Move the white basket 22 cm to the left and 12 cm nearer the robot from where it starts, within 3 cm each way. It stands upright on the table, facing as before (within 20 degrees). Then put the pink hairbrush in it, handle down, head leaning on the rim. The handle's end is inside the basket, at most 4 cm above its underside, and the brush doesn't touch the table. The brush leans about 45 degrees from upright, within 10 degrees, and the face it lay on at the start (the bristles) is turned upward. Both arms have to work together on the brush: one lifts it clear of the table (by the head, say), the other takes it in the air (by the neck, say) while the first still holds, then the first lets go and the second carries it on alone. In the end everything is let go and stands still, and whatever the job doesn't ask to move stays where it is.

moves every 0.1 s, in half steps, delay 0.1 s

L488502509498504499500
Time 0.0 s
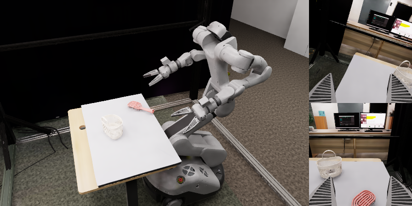C535 R484724646412537470467500595119e643684681 L529725525412535468456465582119e675684594

L478506515498506499500
L452512534495512496492e503548427
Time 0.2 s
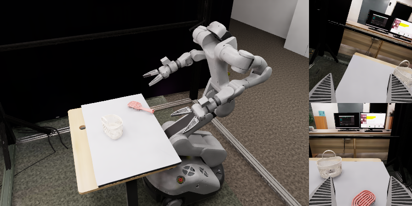C535 R484724646412537470467500595119e643684681 L528725526412535469457465583119e675685593

L431516550492518493492e491570399
L410516568489526494489
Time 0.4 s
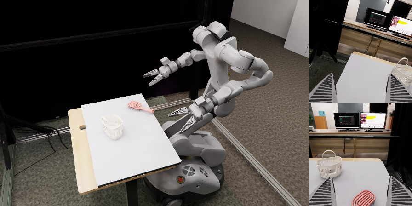C535 R484724646412537470467500595119e643684681 L523727529411536472459467585113e675690586

L402518567487528493493
L398516566487526493489
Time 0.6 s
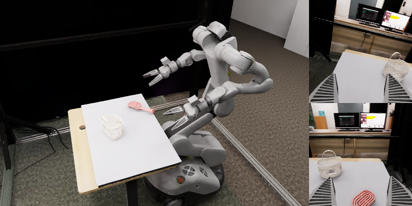C535 R484724646412537470467500595119e643684681 L515729536410538479467471590105e671699577

L398514566487526493492
L399514564487526493489
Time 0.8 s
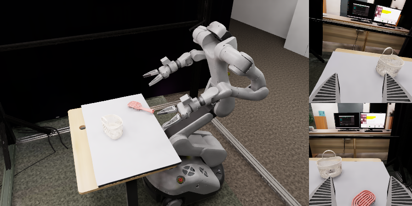C535 R484724646412537470467500595119e643684681 L505732544409540486475475594097e662709569

L400514560487526493493
L401514558487526493489
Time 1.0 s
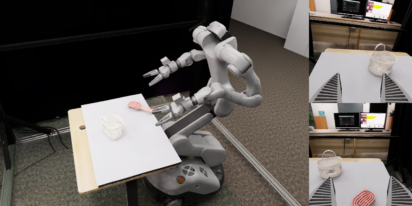C535 R484724646412537470467500595119e643684681 L496734551410542493483479596089e650717561

L399514557487526495492
L398512559487526495489
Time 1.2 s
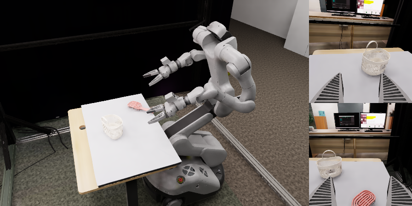C535 R484724646412537470467500595119e643684681 L486737558411545500492483598081e638722555

L398514559487524493493
L399512557487524493489
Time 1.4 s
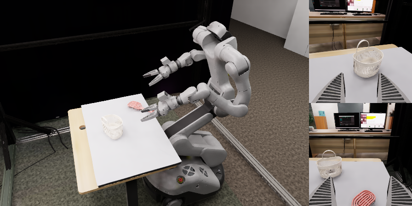C535 R484724646412537470467500595119e643684681 L477739565412547507501487599073e625725549

L399512557487524495492
L399512557487524495488
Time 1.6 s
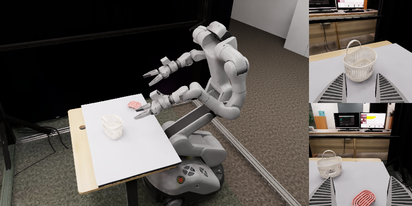C535 R484724646412537470467500595119e643684681 L468741572414550513509491599065e612726544

L397514557487526493493
L406510549487524493491e375462458
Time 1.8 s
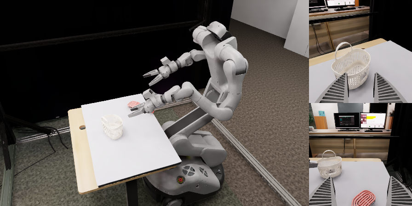C535 R484724646412537470467500595119e643684681 L458744578417552519518494598056e600724540

L414506546489520496494
L436502530492514497495
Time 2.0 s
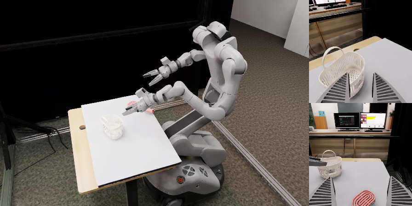C535 R484724646412537470467500595119e643684681 L450746584420556523526498596050e588720537

L457498521496510499500
L478496513
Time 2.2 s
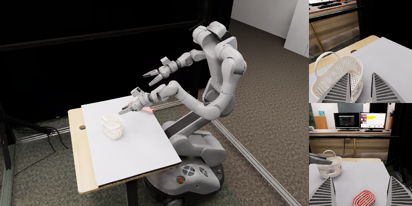C535 R484724646412537470467500595119e643684681 L445747586422557525531500595047e581717535

L491496507
L498496506
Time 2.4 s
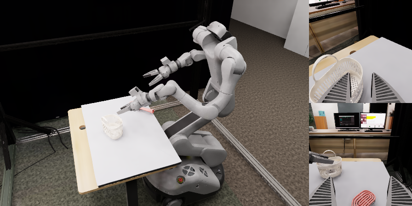C535 R484724646412537470467500595119e643684681 L443746587422557526532500595047e579716535

L500498506
L500498506
L500498506
hold
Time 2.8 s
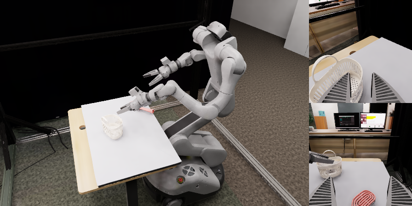C535 R484724646412537470467500595119e643684681 L443746587422557526532500595047e579716535

hold
hold
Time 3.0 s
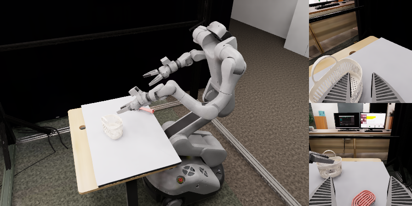C535 R484724646412537470467500595119e643684681 L443746587422557526532500595047e578716535

hold
L493508502
L485516505
L471532509
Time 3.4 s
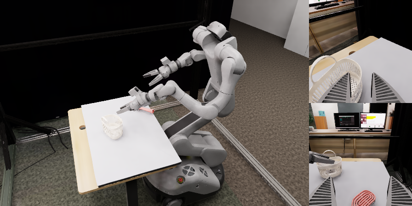C535 R484724646412537470467500595119e643684681 L442747588422557527532500595047e578716535

L457546512
L451550508497500501500
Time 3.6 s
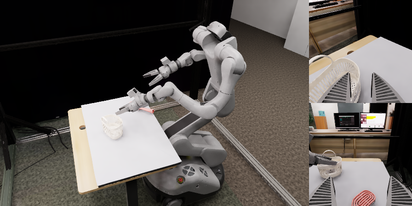C535 R484724646412537470467500595119e643684681 L439751590423557527533499594047e576715536

L451550506
L461540503
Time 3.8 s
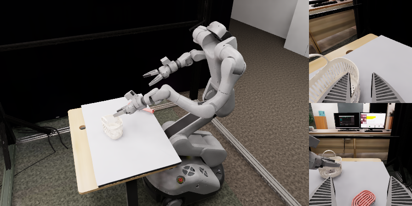C535 R484724646412537470467500595119e643684681 L434757591423557527533500594047e574715537

L471532504
L481520500
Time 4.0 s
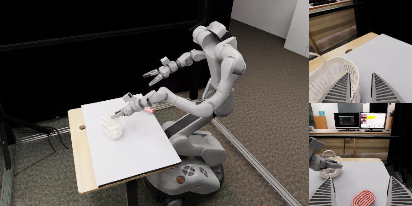C535 R484724646412537470467500595119e643684681 L431761592423557527533500594047e572714539

L488512498
L493504495498500499460
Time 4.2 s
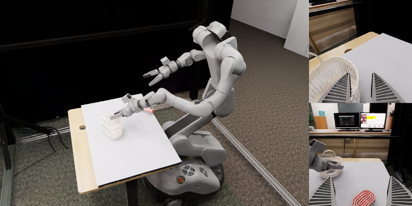C535 R484724646412537470467500595119e643684681 L429763593423557528533499594047e570713539

L496500494498500499460
L498500493500500500475
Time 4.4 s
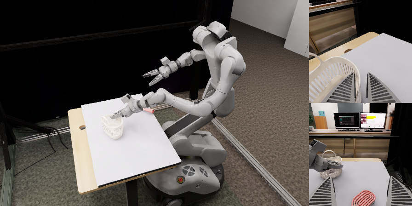C535 R484724646412537470467500595119e643684681 L429763593423557528533500594017e570713539

L500504494500500500492
L500502494500500500492
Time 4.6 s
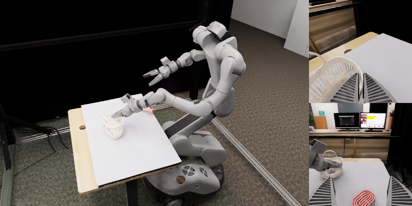C535 R484724646412537470467500595119e643684681 L429763593423557528534500594009e570713539

L500502494498500499492
L499502496
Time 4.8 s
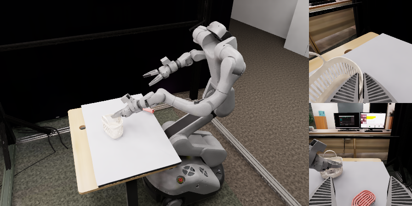C535 R484724646412537470467500595119e643684681 L429763593423557528534500594009e570713539

L501502496
hold
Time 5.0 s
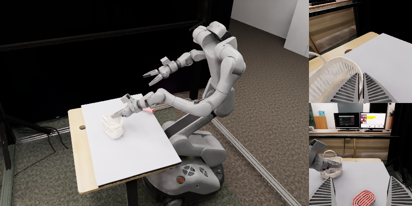C535 R484724646412537470467500595119e643685682 L429763592423557528534500594009e570713539

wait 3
R498504499504494499500 L500494500
R496508499511488500500 L500488500
R490514492522476499500 L510474491
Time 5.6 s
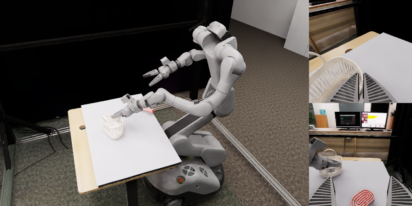C535 R484725647413538469465497594119e642686683 L429763592423558527534500594009e570713539

R487518489530466498500 L519460481
R485520484535460498500 L543466462
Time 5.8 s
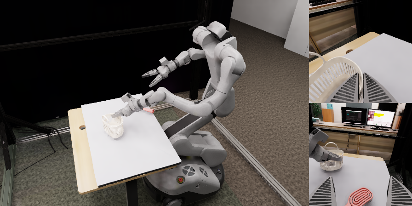C535 R483727647417542465456489589119e638691689 L430759591423558527534501594009e571713538

R483522483537456498500 L565476449
R480524484539454497500 L581492433
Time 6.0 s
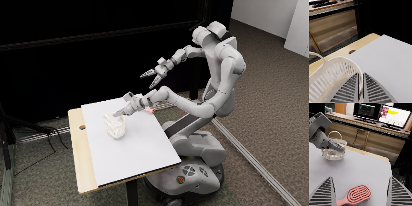C535 R481730646423548459444478580119e629697698 L435756586423557527534501594009e575714534

R482526485541452498500 L589502428
R482524485541452498500 L594508425
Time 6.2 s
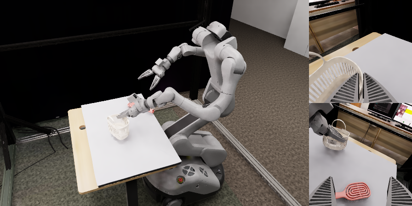C535 R479732645431556454432469566119e617701709 L442754579422557527533501594009e583715529

R481526489543454498500 L596508426
R477526494542454500500 L596510428
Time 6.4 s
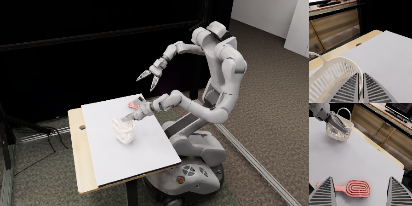C535 R478735644439563452421462549119e603701719 L451754570422557527533501594009e593715524

R476526496544454501500 L592510431
R476524496544454501500e355430561 L585516441
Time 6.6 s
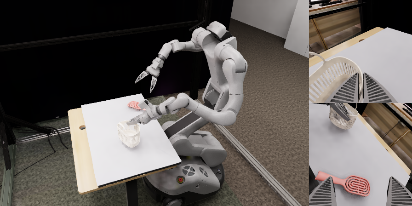C535 R476739643448571453415457530119e589697727 L460754562422557527533501594009e603714520

R477522494542452500500e357422545 L578522449
R482526491543452498500 L557526465
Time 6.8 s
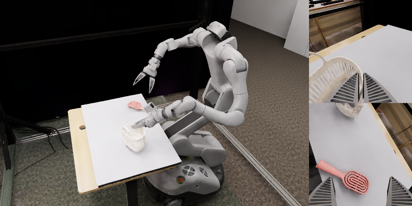C535 R474741643455578457412454509119e575690733 L468756555422557526533501594009e612712517

R481524493543452498500 L542530479
R479524495543452498500 L522526493
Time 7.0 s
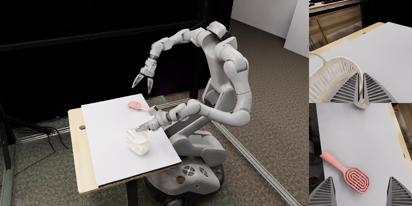C535 R472744642463585462411455487119e562682735 L473758551423558527533501594009e619711516

R476522496543454498500 L511522500
R479522495545452499495e378470461 L504512501
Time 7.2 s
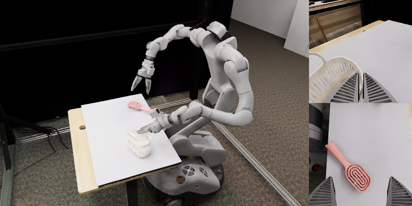C535 R472749642471591469414461467119e550674734 L475761550423558527533501594009e621710516

R453498494542452507495 L501508503
R438492491548442509500e376546426 L499502504
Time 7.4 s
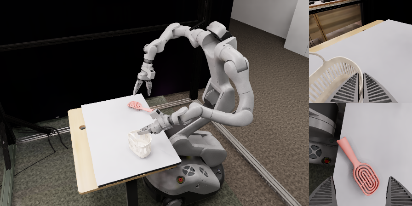C535 R474754643477594476417468455115e542673732 L476762550423558527533500594009e622710516

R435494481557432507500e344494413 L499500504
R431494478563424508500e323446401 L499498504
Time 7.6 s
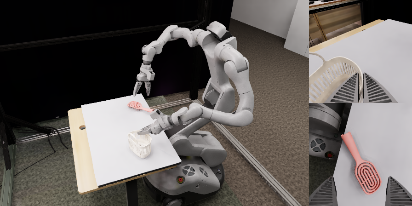C535 R473756643480596481420472446114e538676730 L476763550423558527533500594009e622710516

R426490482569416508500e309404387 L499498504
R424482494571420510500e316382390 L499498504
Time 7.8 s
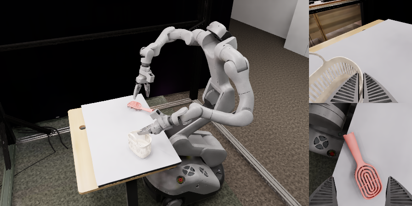C535 R473760640483597483424476439114e533678726 L476763550423558527533500594009e622710516

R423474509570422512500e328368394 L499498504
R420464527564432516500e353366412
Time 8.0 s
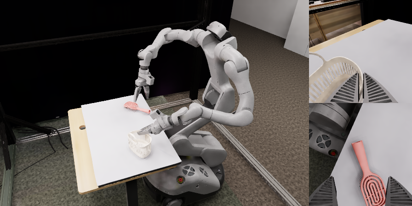C535 R474762636487598486430481432114e527678722 L476763550423558527534500594009e622710516

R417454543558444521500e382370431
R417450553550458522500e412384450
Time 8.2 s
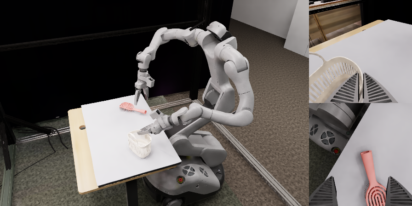C535 R473764634488599492438486422114e520675718 L475763550423558527534500594009e622710516

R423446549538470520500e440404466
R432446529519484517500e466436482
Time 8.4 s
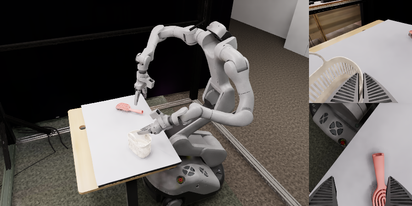C535 R471763638486599504448496415114e513668714 L475762550423557527534500594009e622710516

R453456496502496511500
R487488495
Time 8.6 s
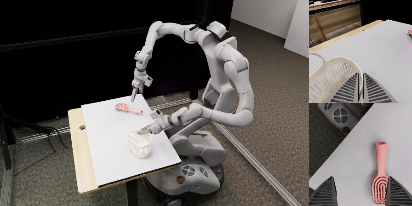C535 R465758640480598508452497413114e510662713 L475762550423557527534500594009e622710516

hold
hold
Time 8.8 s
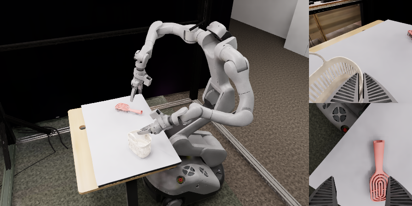C535 R464757640480598508452497413114e510662712 L475762550423557527534500594009e622710516

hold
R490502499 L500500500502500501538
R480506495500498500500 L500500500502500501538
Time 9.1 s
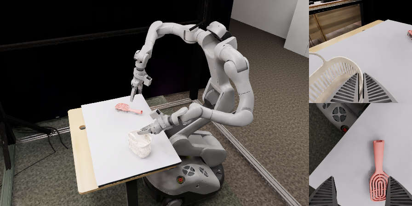C535 R463757640480598508452497412114e510662712 L475763551423557528534500594013e622710516

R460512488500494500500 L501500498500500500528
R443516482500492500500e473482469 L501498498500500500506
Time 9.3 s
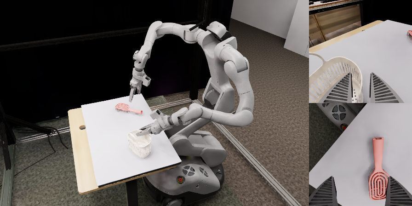C535 R460758640479598508453497412114e509661711 L475763551423557528534500594042e622710516

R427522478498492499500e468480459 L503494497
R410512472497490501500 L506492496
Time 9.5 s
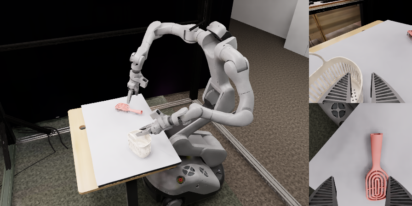C535 R455761639480598508455498411114e506660708 L475762550423557528534500594045e622710516

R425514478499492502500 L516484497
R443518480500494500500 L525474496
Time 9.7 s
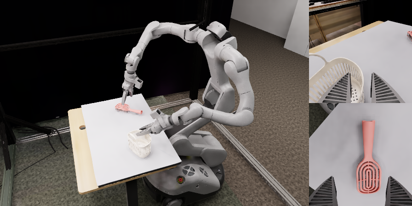C535 R445762637479598507458497409114e503659703 L476761550423557528534500594045e623710516

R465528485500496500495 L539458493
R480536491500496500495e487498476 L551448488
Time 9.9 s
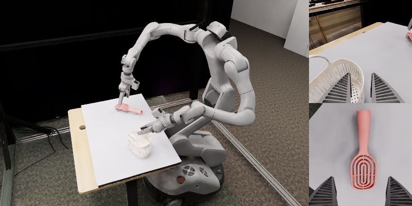C535 R440764635479597506459497409112e501660700 L479757549422557527534500594045e625709515

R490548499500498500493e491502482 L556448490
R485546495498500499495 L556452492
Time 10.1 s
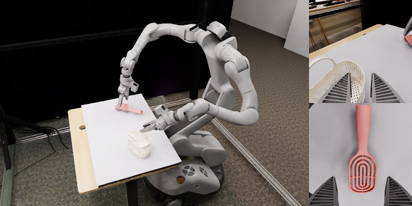C535 R439768635479598507460498408107e500661698 L483751547422556527533500594045e630707515

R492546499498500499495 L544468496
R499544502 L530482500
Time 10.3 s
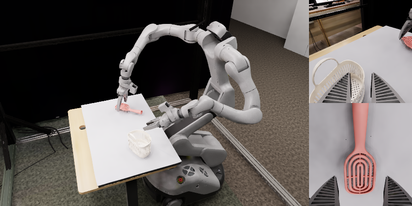C535 R437772635479597506460497408103e500662696 L488746546422557527533500594045e634705515

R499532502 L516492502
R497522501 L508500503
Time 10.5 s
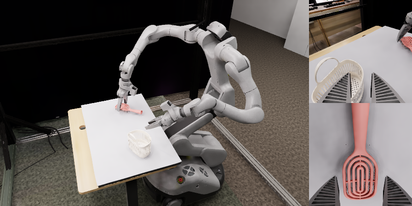C535 R437776635479598506460497408101e500663695 L490744545422557528534500594045e636704515

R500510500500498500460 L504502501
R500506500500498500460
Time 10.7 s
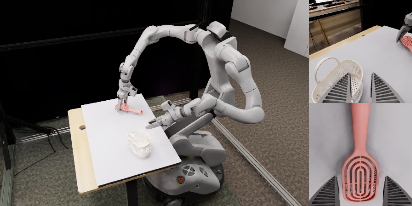C535 R437777635479598506460497408091e499664695 L491744546423557528534500594045e636704515

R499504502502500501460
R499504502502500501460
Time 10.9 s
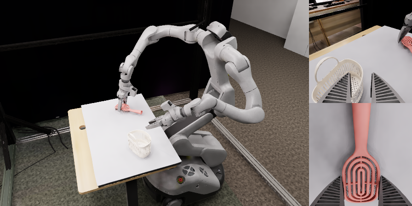C535 R437777635479598505461497408079e499664695 L491744545423557528534500594045e636704515

R499504502500500500460
R499504504500500500460
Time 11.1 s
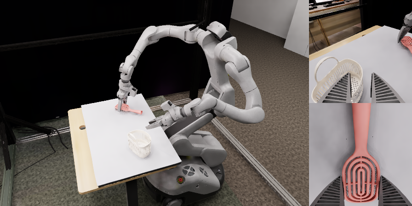C535 R437777634479598506461497408079e499664694 L491744545423557528534500594045e636704515

R499502502
hold
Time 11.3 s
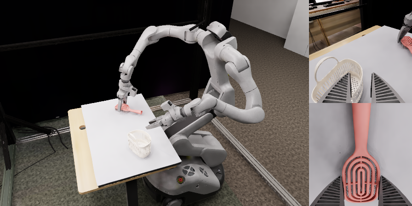C535 R437777635479598506461497408079e499664695 L491744546423557528534500594045e636704515

R501502503
R499502502
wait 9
R501496503 L499500502
R501488503 L499498502499500502500
R502468501500502500490 L496494505494504511500
R501448498498506499490 L493488508489510519500
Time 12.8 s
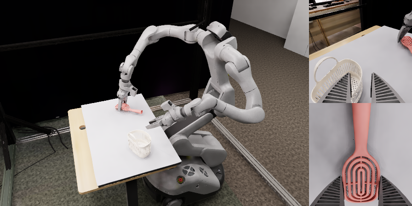C535 R437776635479598506461497408079e500663695 L491743546422556528535501594045e637704515

R508442490495516496490 L495486513484516526500
R514446486492526493490 L495482520480518531500
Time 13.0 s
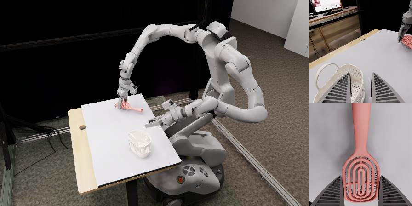C535 R438771635480598506458497409079e500661696 L490742547419551529538509592045e640702515

R524464481489534490490 L496482524479520535500
R529478478488542487490e496482499 L495482526478522537500
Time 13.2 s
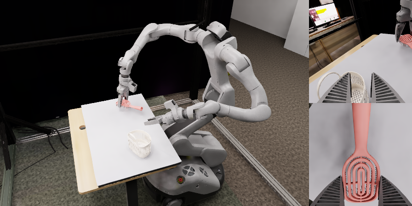C535 R440767633484599504449496414079e500660697 L489740548415543531542520588045e644700516

R533486478487544483490e495482496 L496480524478522539505
R526480473488542485490 L494476523478522539505
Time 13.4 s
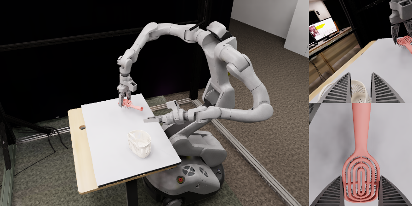C535 R444766632491600502436496423079e499659697 L489738550412533534545533583046e646700516

R528480474488544485490 L494476523478522537505
R537484475490544481490 L490472522478522539500
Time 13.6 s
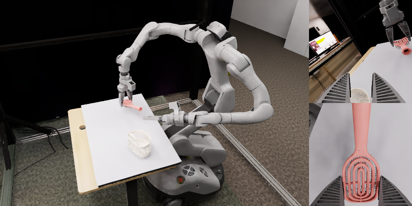C535 R446764629496600499425496434079e499658696 L488737552411525539546545576050e646700516

R540488478490544480490 L488470521477522541500
R540486478491542478490 L488468521477522541500
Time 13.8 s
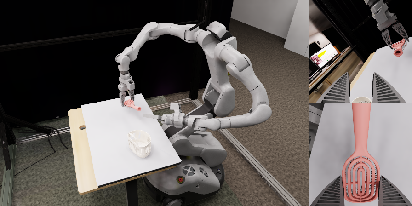C535 R450762626503600495415499447079e499658696 L487735554412516544545557568051e643701516

R542484477492542476490e496492494 L489466519478520539500
R542484477494542476490e496490494 L487464519478520539500
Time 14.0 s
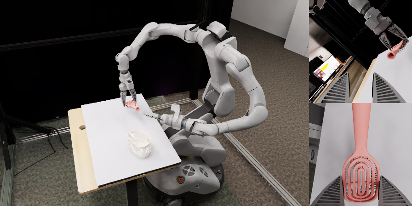C535 R455761624510599490409506460079e499659696 L486733556414508550541569560051e638703514

R532476471493542478490 L486464521479522541500
R535476468492540476490 L486462521479522541500
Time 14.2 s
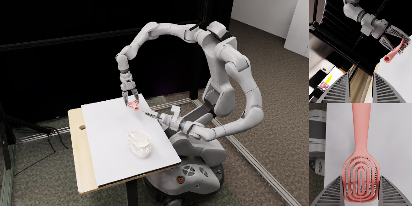C535 R459759621517598486404513474079e498658695 L485731557417501556535578551051e631705513

R540480470492540474490 L486462521477522541506
R542478470493540472490 L488462523479522541506
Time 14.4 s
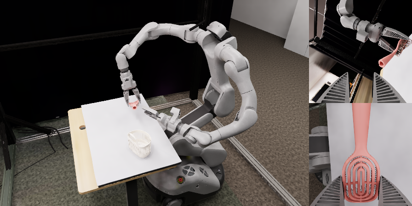C535 R463757618523595480403521487079e498659695 L484729559422494562527587542052e623706512

R542476470494538470490 L488462521482522538500
R541474468494538470490 L489462519484520533500
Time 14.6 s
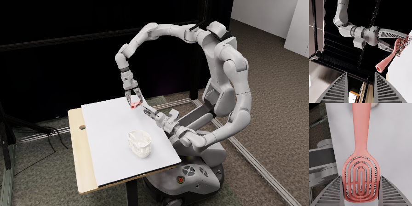C535 R467754615530592474405531500079e498660694 L483727561428490569518593533056e614708512

R540472465492536469490 L489466513489514524500e443482482
R540470465492536468490 L492474510494508517500e464476477
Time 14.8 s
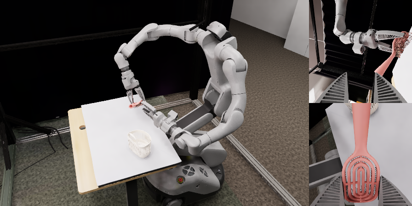C535 R472751611535587467409541511079e498661694 L481724562434486574510596527056e607707511

R538468465493534466490 L496492501495502509500
R538466465491532465490 L496498499
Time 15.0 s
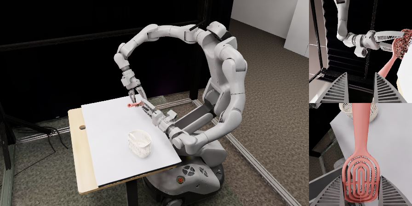C535 R476748607541582459417552520079e499663694 L481722563436484575506597526056e604706509

R537462460491532465490 Le496480482
R537460462491532465490 Le495472477
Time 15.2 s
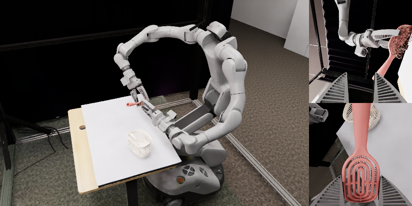C535 R479744603545575451427562527079e499664694 L481722563436484575505597525056e604705509

R533456461489530464490e507508511 L498498493
R530456464489530464490e507506515 L499498496
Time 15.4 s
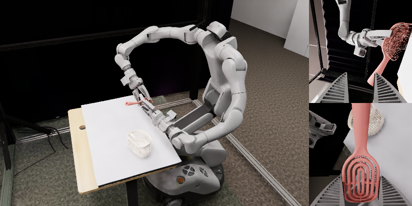C535 R483739598549566443439572532079e500666695 L480722563436484575505597525056e604703507

R520448461487528466490 L502502505
R520444461486528463490 Le493472478
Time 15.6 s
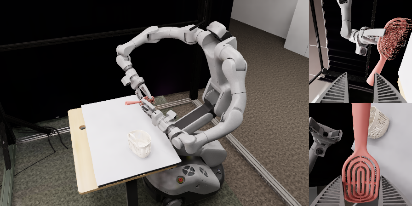C535 R486734594550557435452581534079e501667696 L480722563436484575505597525056e603702506

R520444462486526461490 Le492468474
R517440464484526460490 L496496488
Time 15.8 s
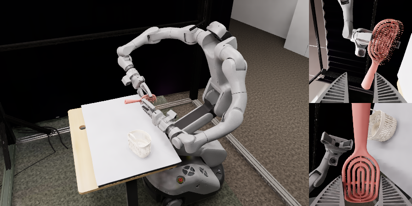C535 R489728589551547427467588534079e502669698 L481722564437484576506597525056e603701505

R513442464483524464490e515502524
R511450470486520467490e516498527
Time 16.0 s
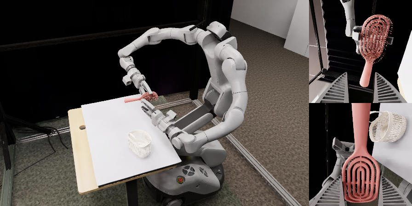C535 R491722586550535420483594531079e504670700 L480722563436484576505597524056e603699504

R499452474488514481490 Le493476483
R500468483492510487490 Le491474482
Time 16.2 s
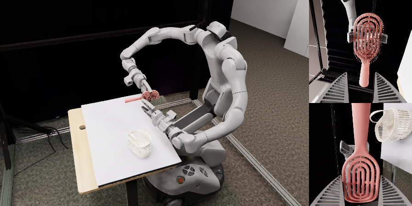C535 R492717583547526416495596527079e505670702 L481722563437484576505597525056e603698503

R503488492496506492490 L497498490
R501496498
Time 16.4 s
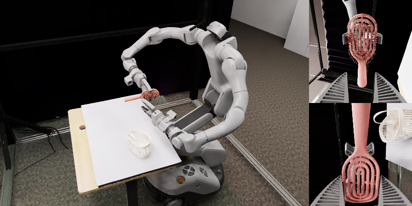C535 R492715581546523414499597525079e506670703 L480722563436484576505597525056e602697502

R498496499
R499496497
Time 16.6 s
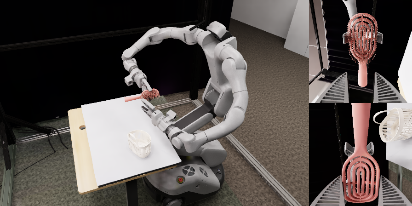C535 R492715581546522414499597525079e506670704 L480722563436484576505597525056e602696502

R499496497
R499496497
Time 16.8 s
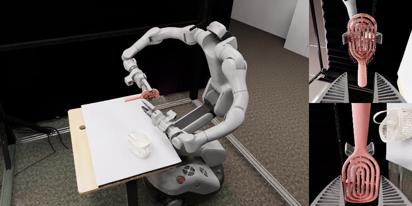C535 R492715581546522414499597525079e506670704 L480722563436484576505597525056e602696502

R499496497
hold
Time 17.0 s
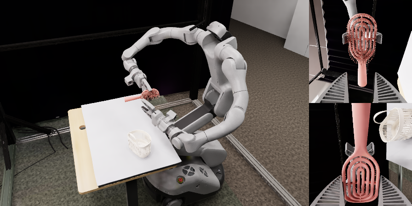C535 R492715581546522414500597525079e506670704 L480722563436484575505597525056e602696502

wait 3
L495500509
L488498515
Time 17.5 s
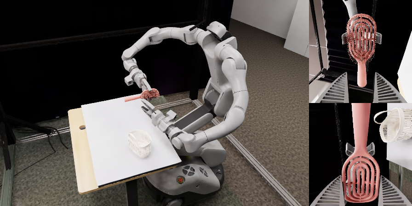C535 R492715581545522414500597524079e506670703 L480722563436484575505597525056e602696502

L476496532
L465492545
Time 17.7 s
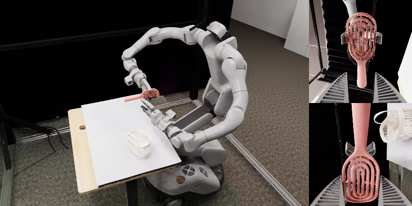C535 R492715581545522414500597524079e506670703 L479722565436484575505597525056e601697502

L460488552e472506507
L460486552500502500500e469506508
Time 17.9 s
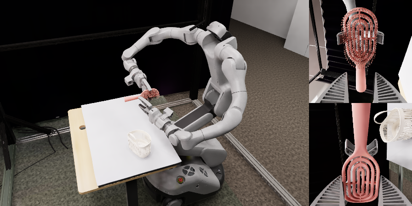C535 R492715581545522414500597524079e506670703 L475721570436484576506597525056e599698503

L466486535498500499495
L473488529500500500495
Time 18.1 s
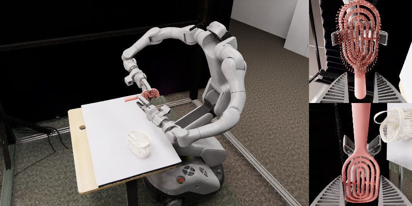C535 R492715581545522414500597524079e506670703 L471720574437485576506597525055e596698504

L484496522
L489498513
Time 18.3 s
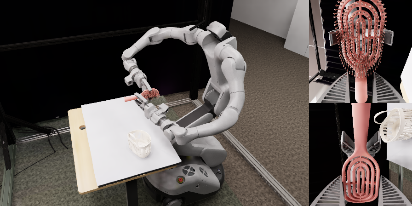C535 R492715581545522414500597524079e506670703 L469719577437485576506597525051e595699505

L495500507500500500460
L497502503500500500460
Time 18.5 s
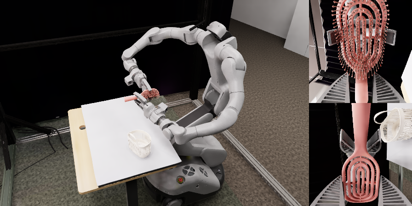C535 R492715581545522414500597524079e506670703 L468719578437484576506597525041e594699505

L499502502500500500469
L500500500500500500476
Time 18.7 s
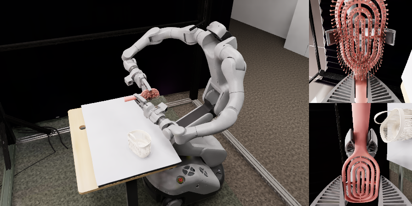C535 R492715581545522414500597524079e506670703 L468719578437485576506597525025e594699505

L500502500500500500476
L502502501500500500476
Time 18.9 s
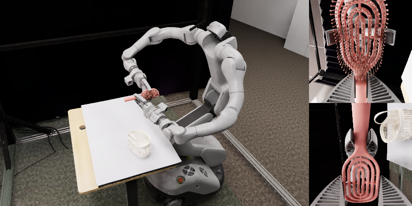C535 R492715581545522414500597524079e506670703 L468719578437484576506597525025e594699505

L502500501
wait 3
R501500503500500500527 L500500500
R501500503500500500527 L500500500
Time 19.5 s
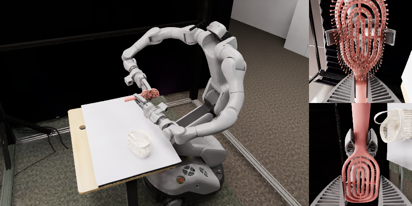C535 R492715581545522414500597524079e506670703 L468719578436484576506597525025e594699505

R499500504500500500524
R495500507
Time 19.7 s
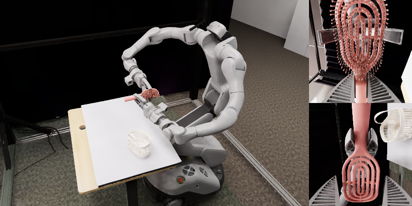C535 R492715581545522414500597524101e506670704 L468719578437484576506597525025e594699505

R485496524500504500500
R478492539500508500500e512482526
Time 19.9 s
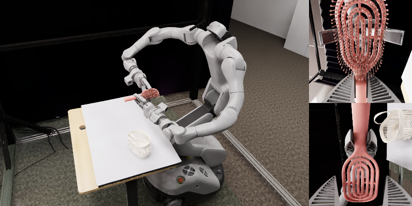C535 R491715582545522413500597524103e506670704 L468719578437484576506597525025e594699505

R461488561500514500500e522478540 L500504494499498491490
R442482573499518502500 L500508489498496482490
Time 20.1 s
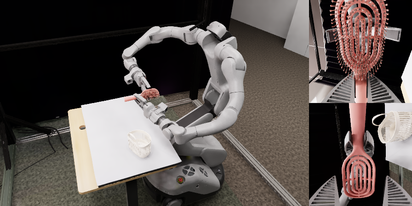C535 R489714587542522412501597524103e508669707 L468719578436485576507597525025e595699505

R434486578499520502500 L502514477494492468490
R434490578500522500500 L504520472491488459490
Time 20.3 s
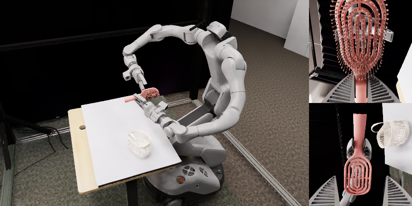C535 R483713594536522409502597524103e511667711 L468719576434491575514596524025e598698503

R449490558500516500500 L508526467490488452490
R466494541500512500500 L510530467488488449490
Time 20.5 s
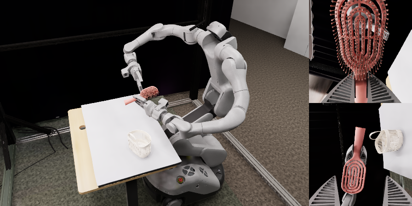C535 R477712601530522407504597524103e513666714 L469720574431503572528593523025e604693500

R483494519 L508528465488486449490
R493496508 L508526465488486449490
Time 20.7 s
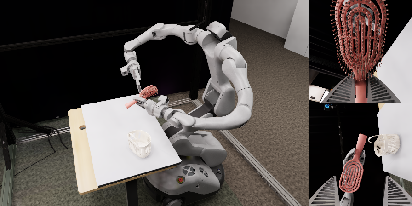C535 R474712604527522406505597524103e514666716 L470721570430519569544587521025e608687496

R497496501 L506526464488486449490
R498496499 L503518463488486451490
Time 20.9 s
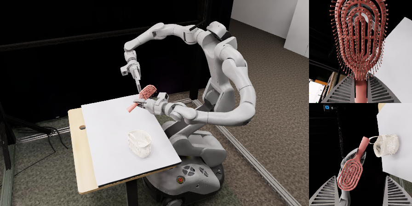C535 R474712605527522406505597524103e515666716 L472724567432534565559578520025e609681494

R498496499e496486499 L501512462490486452490
R498496499e496484499 L499508461490486452490e456482493
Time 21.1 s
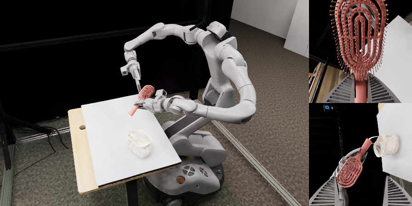C535 R474713605527522406506597524103e515666716 L474726564437549560571567521025e608676492

R493484495 L496506463490486452490e436488496
L494500468491486454490
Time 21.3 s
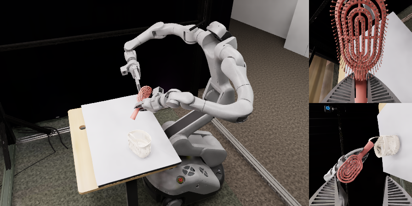C535 R474711605526521406505597523103e515664716 L475728560445563555582553521025e603674491

R504506501 L493494466493486455490
R504504501 L490492462491484454490
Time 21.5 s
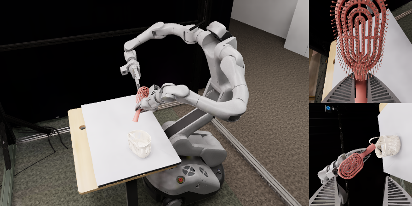C535 R474711604526521406505597523103e514664716 L477729558455574551589538524025e594673491

L488492462490482456490e400436507
L487490464491482461490e406418509
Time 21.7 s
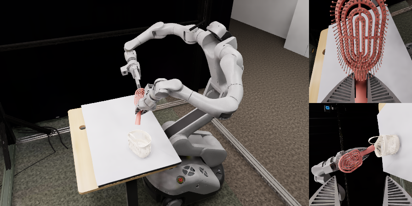C535 R474711605526522406505597524103e515664716 L478731554467583546594522527025e584669492

Re494484498 L486488450495474473490
Re494484498 L487490447498466482490
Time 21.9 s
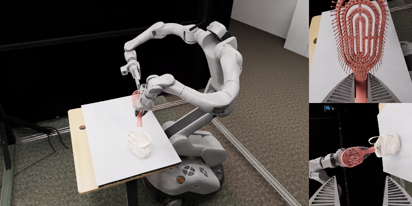C535 R474712605526522406506597524103e514664716 L477731551476588542594510533025e576662493

R493488495 L502516446500456487490
L504526440499450496490e528490487
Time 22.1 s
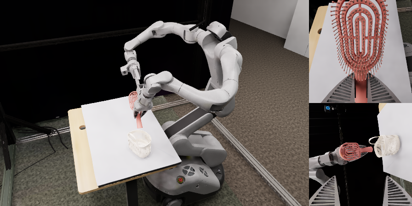C535 R474711604526521406505597523103e514662716 L476730546475589538589505545025e575660493

R505510504 L511536438499450497490e536496487
R503506503 L513536433497452497490
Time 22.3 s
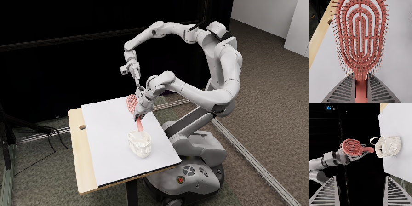C535 R474711604526521406505597523103e514662716 L476733541469589534580504560025e578660492

L513554452498462495490
L517576470498474493490
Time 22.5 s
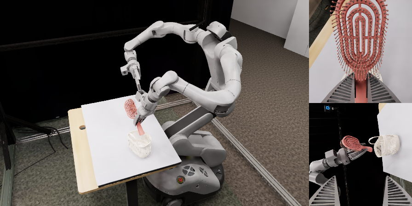C535 R474711605526522406505597524103e514662716 L475735535464590527569505572025e580661491

Re494484498 L512582491498488493490
Re492482497 L510586501496496494490
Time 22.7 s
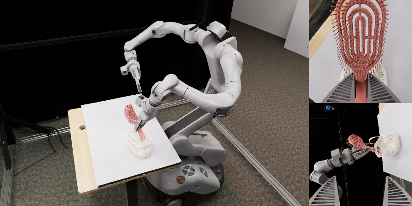C535 R474712605526522406506597524103e514662716 L476742533464590524563505577025e581665492

R493488495 L504566501
L504546501497500497490
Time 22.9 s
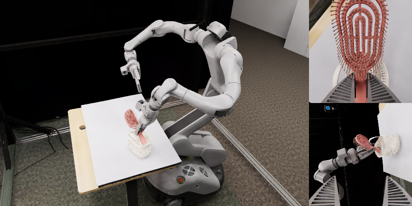C535 R474711604526521406505597523103e513660716 L477750533465591522563505578025e580668493

R503506503 L503524499e493498502
R501506503 L500508500e496492499
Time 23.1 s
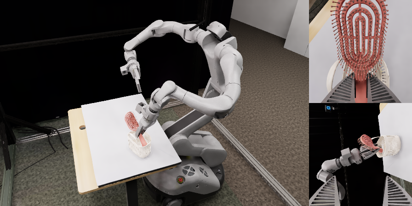C535 R474711604526521406505597523103e513660716 L477754533466592521563505578025e580670494

L497498497
hold
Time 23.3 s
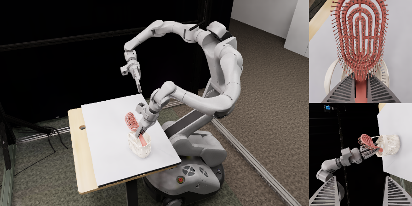C535 R474711604526521406505597523103e513660716 L477754533466592521563505578025e579669494

hold
hold
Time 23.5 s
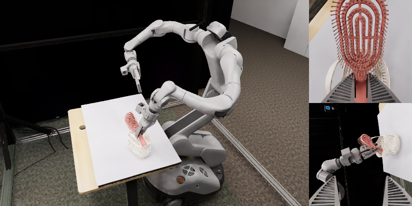C535 R474711604526521406505597523103e513660716 L477754533466592521563505578025e579669494

hold
hold
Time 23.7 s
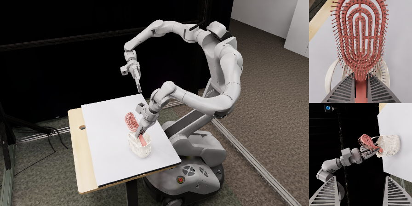C535 R474711604526521406505597523103e513660716 L477754533466592521563505578025e579669494

hold
L500506500
L500514500499500497490
L502534501498500495490
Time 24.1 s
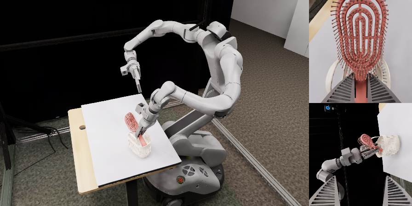C535 R474711604526521406505597523103e513660716 L477755533467592521563505578025e579669494

L497540501495500496490
L496540501
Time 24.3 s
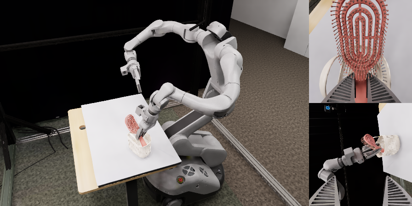C535 R474711604526521406505597523103e513660716 L477759533468593520563505578025e578670494

L497538501497500497490
L500536500
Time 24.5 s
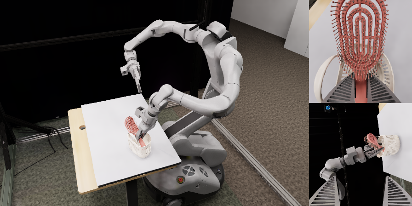C535 R474711604526521406505597523103e513660716 L477763533469593518563505578025e577671495

L497524501
L497514501
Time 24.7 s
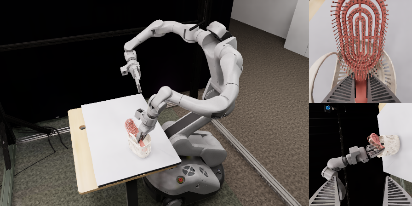C535 R474711604526521406505597523103e513660716 L477766533470594518563505578025e576672496

L502514501
L500508500
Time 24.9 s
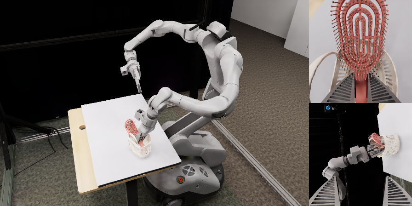C535 R474711605526521406505597523103e513660716 L477767533470594518563505578025e576673496

L500504500
hold
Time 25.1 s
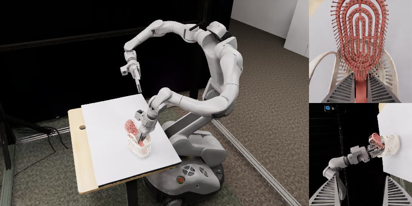C535 R474711605526521406505597523103e513660716 L477767533470594518563505578025e576673496

hold
hold
L500502500500500500516
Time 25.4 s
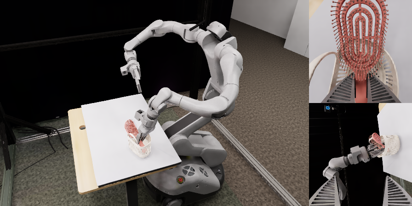C535 R474711605526521406505597523103e513660716 L477767533470594518563505578025e576673496

L500502500500500500516
L500500500499500502515
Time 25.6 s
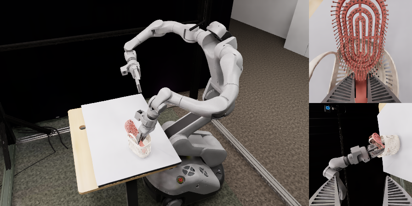C535 R474711605526521406505597523103e513660716 L477768533470594518563505578031e576674496

hold
L503490497
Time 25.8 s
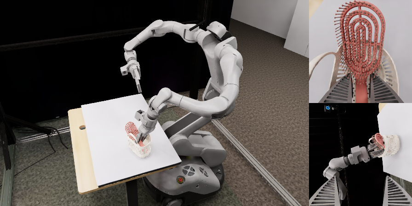C535 R474711605526521406505597523103e513660716 L477768533470594518563506578039e576674496

L504484495
L511466493
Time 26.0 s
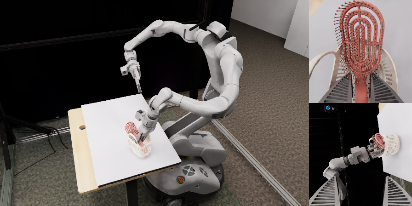C535 R474711605526521406505597523103e513660716 L477767533470594518563506578039e576673496

L515452493
L521432488
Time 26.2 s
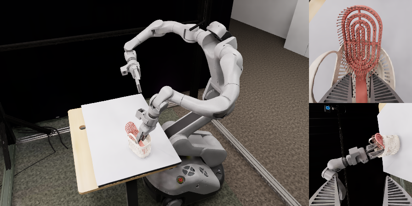C535 R474711605526521406505597523103e513660716 L479764533469594518563506578039e577672495

L526420488504500501500e530450477
L527410484505500504500
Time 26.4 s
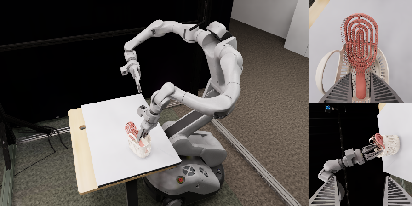C535 R474711605526521406505597523103e513660716 L481757532470593519563505577039e580668493

L526404475502498505500
L525432483503498503500
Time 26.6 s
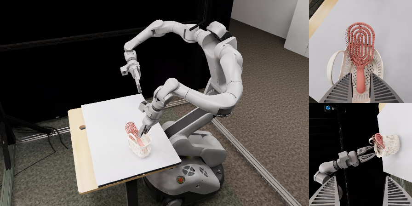C535 R474711605526521406505597523103e513660716 L483748531468593520563505578039e584663491

L519454490
L512482496
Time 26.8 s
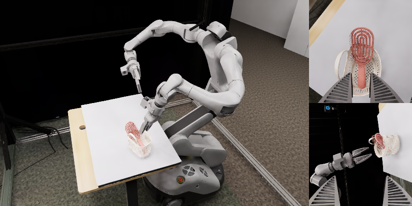C535 R474711605526521406505597523103e513660716 L485741529467592521562505578039e587660490

L504492499
L502496501
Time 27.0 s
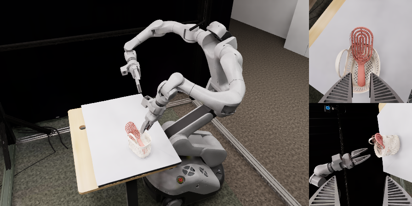C535 R474711605526521406505597523103e513660716 L486740528467592521562505578039e588659489

L502496501
L501498503
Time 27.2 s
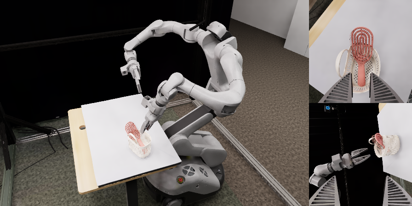C535 R474711605526521406505597523103e513660716 L486740528467592521562505578039e588659489

hold
hold
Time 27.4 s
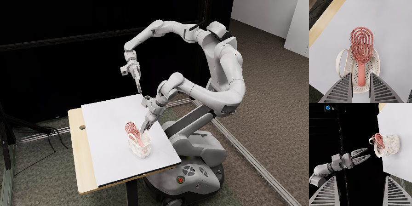C535 R474711605526521406505597524103e513660716 L486740528467592521562505578039e588659489

hold
hold
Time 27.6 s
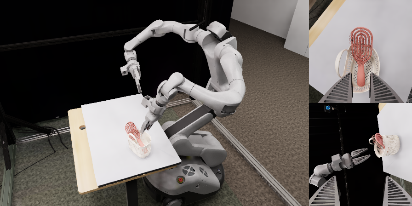C535 R474711605526521406505597524103e513660716 L486740529467592521562504578039e588659489

hold
hold
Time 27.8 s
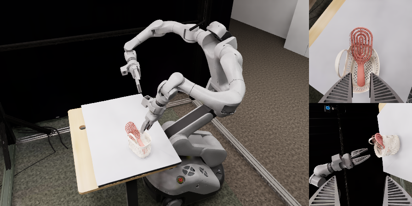C535 R474711605526521406505597524103e513660716 L486740529467592521562504578039e588659489

hold
hold
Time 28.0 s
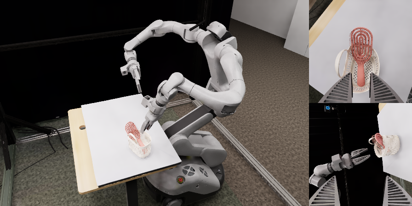C535 R474711605526521406505597524103e513660716 L486740529467592521562504578039e588659489

hold
hold
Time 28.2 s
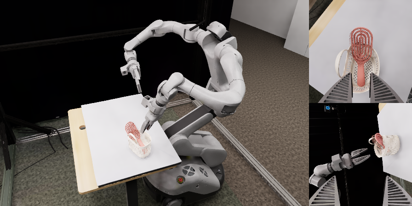C535 R474711605526521406505597524103e513660716 L486740529467592521562504578039e588659489

done
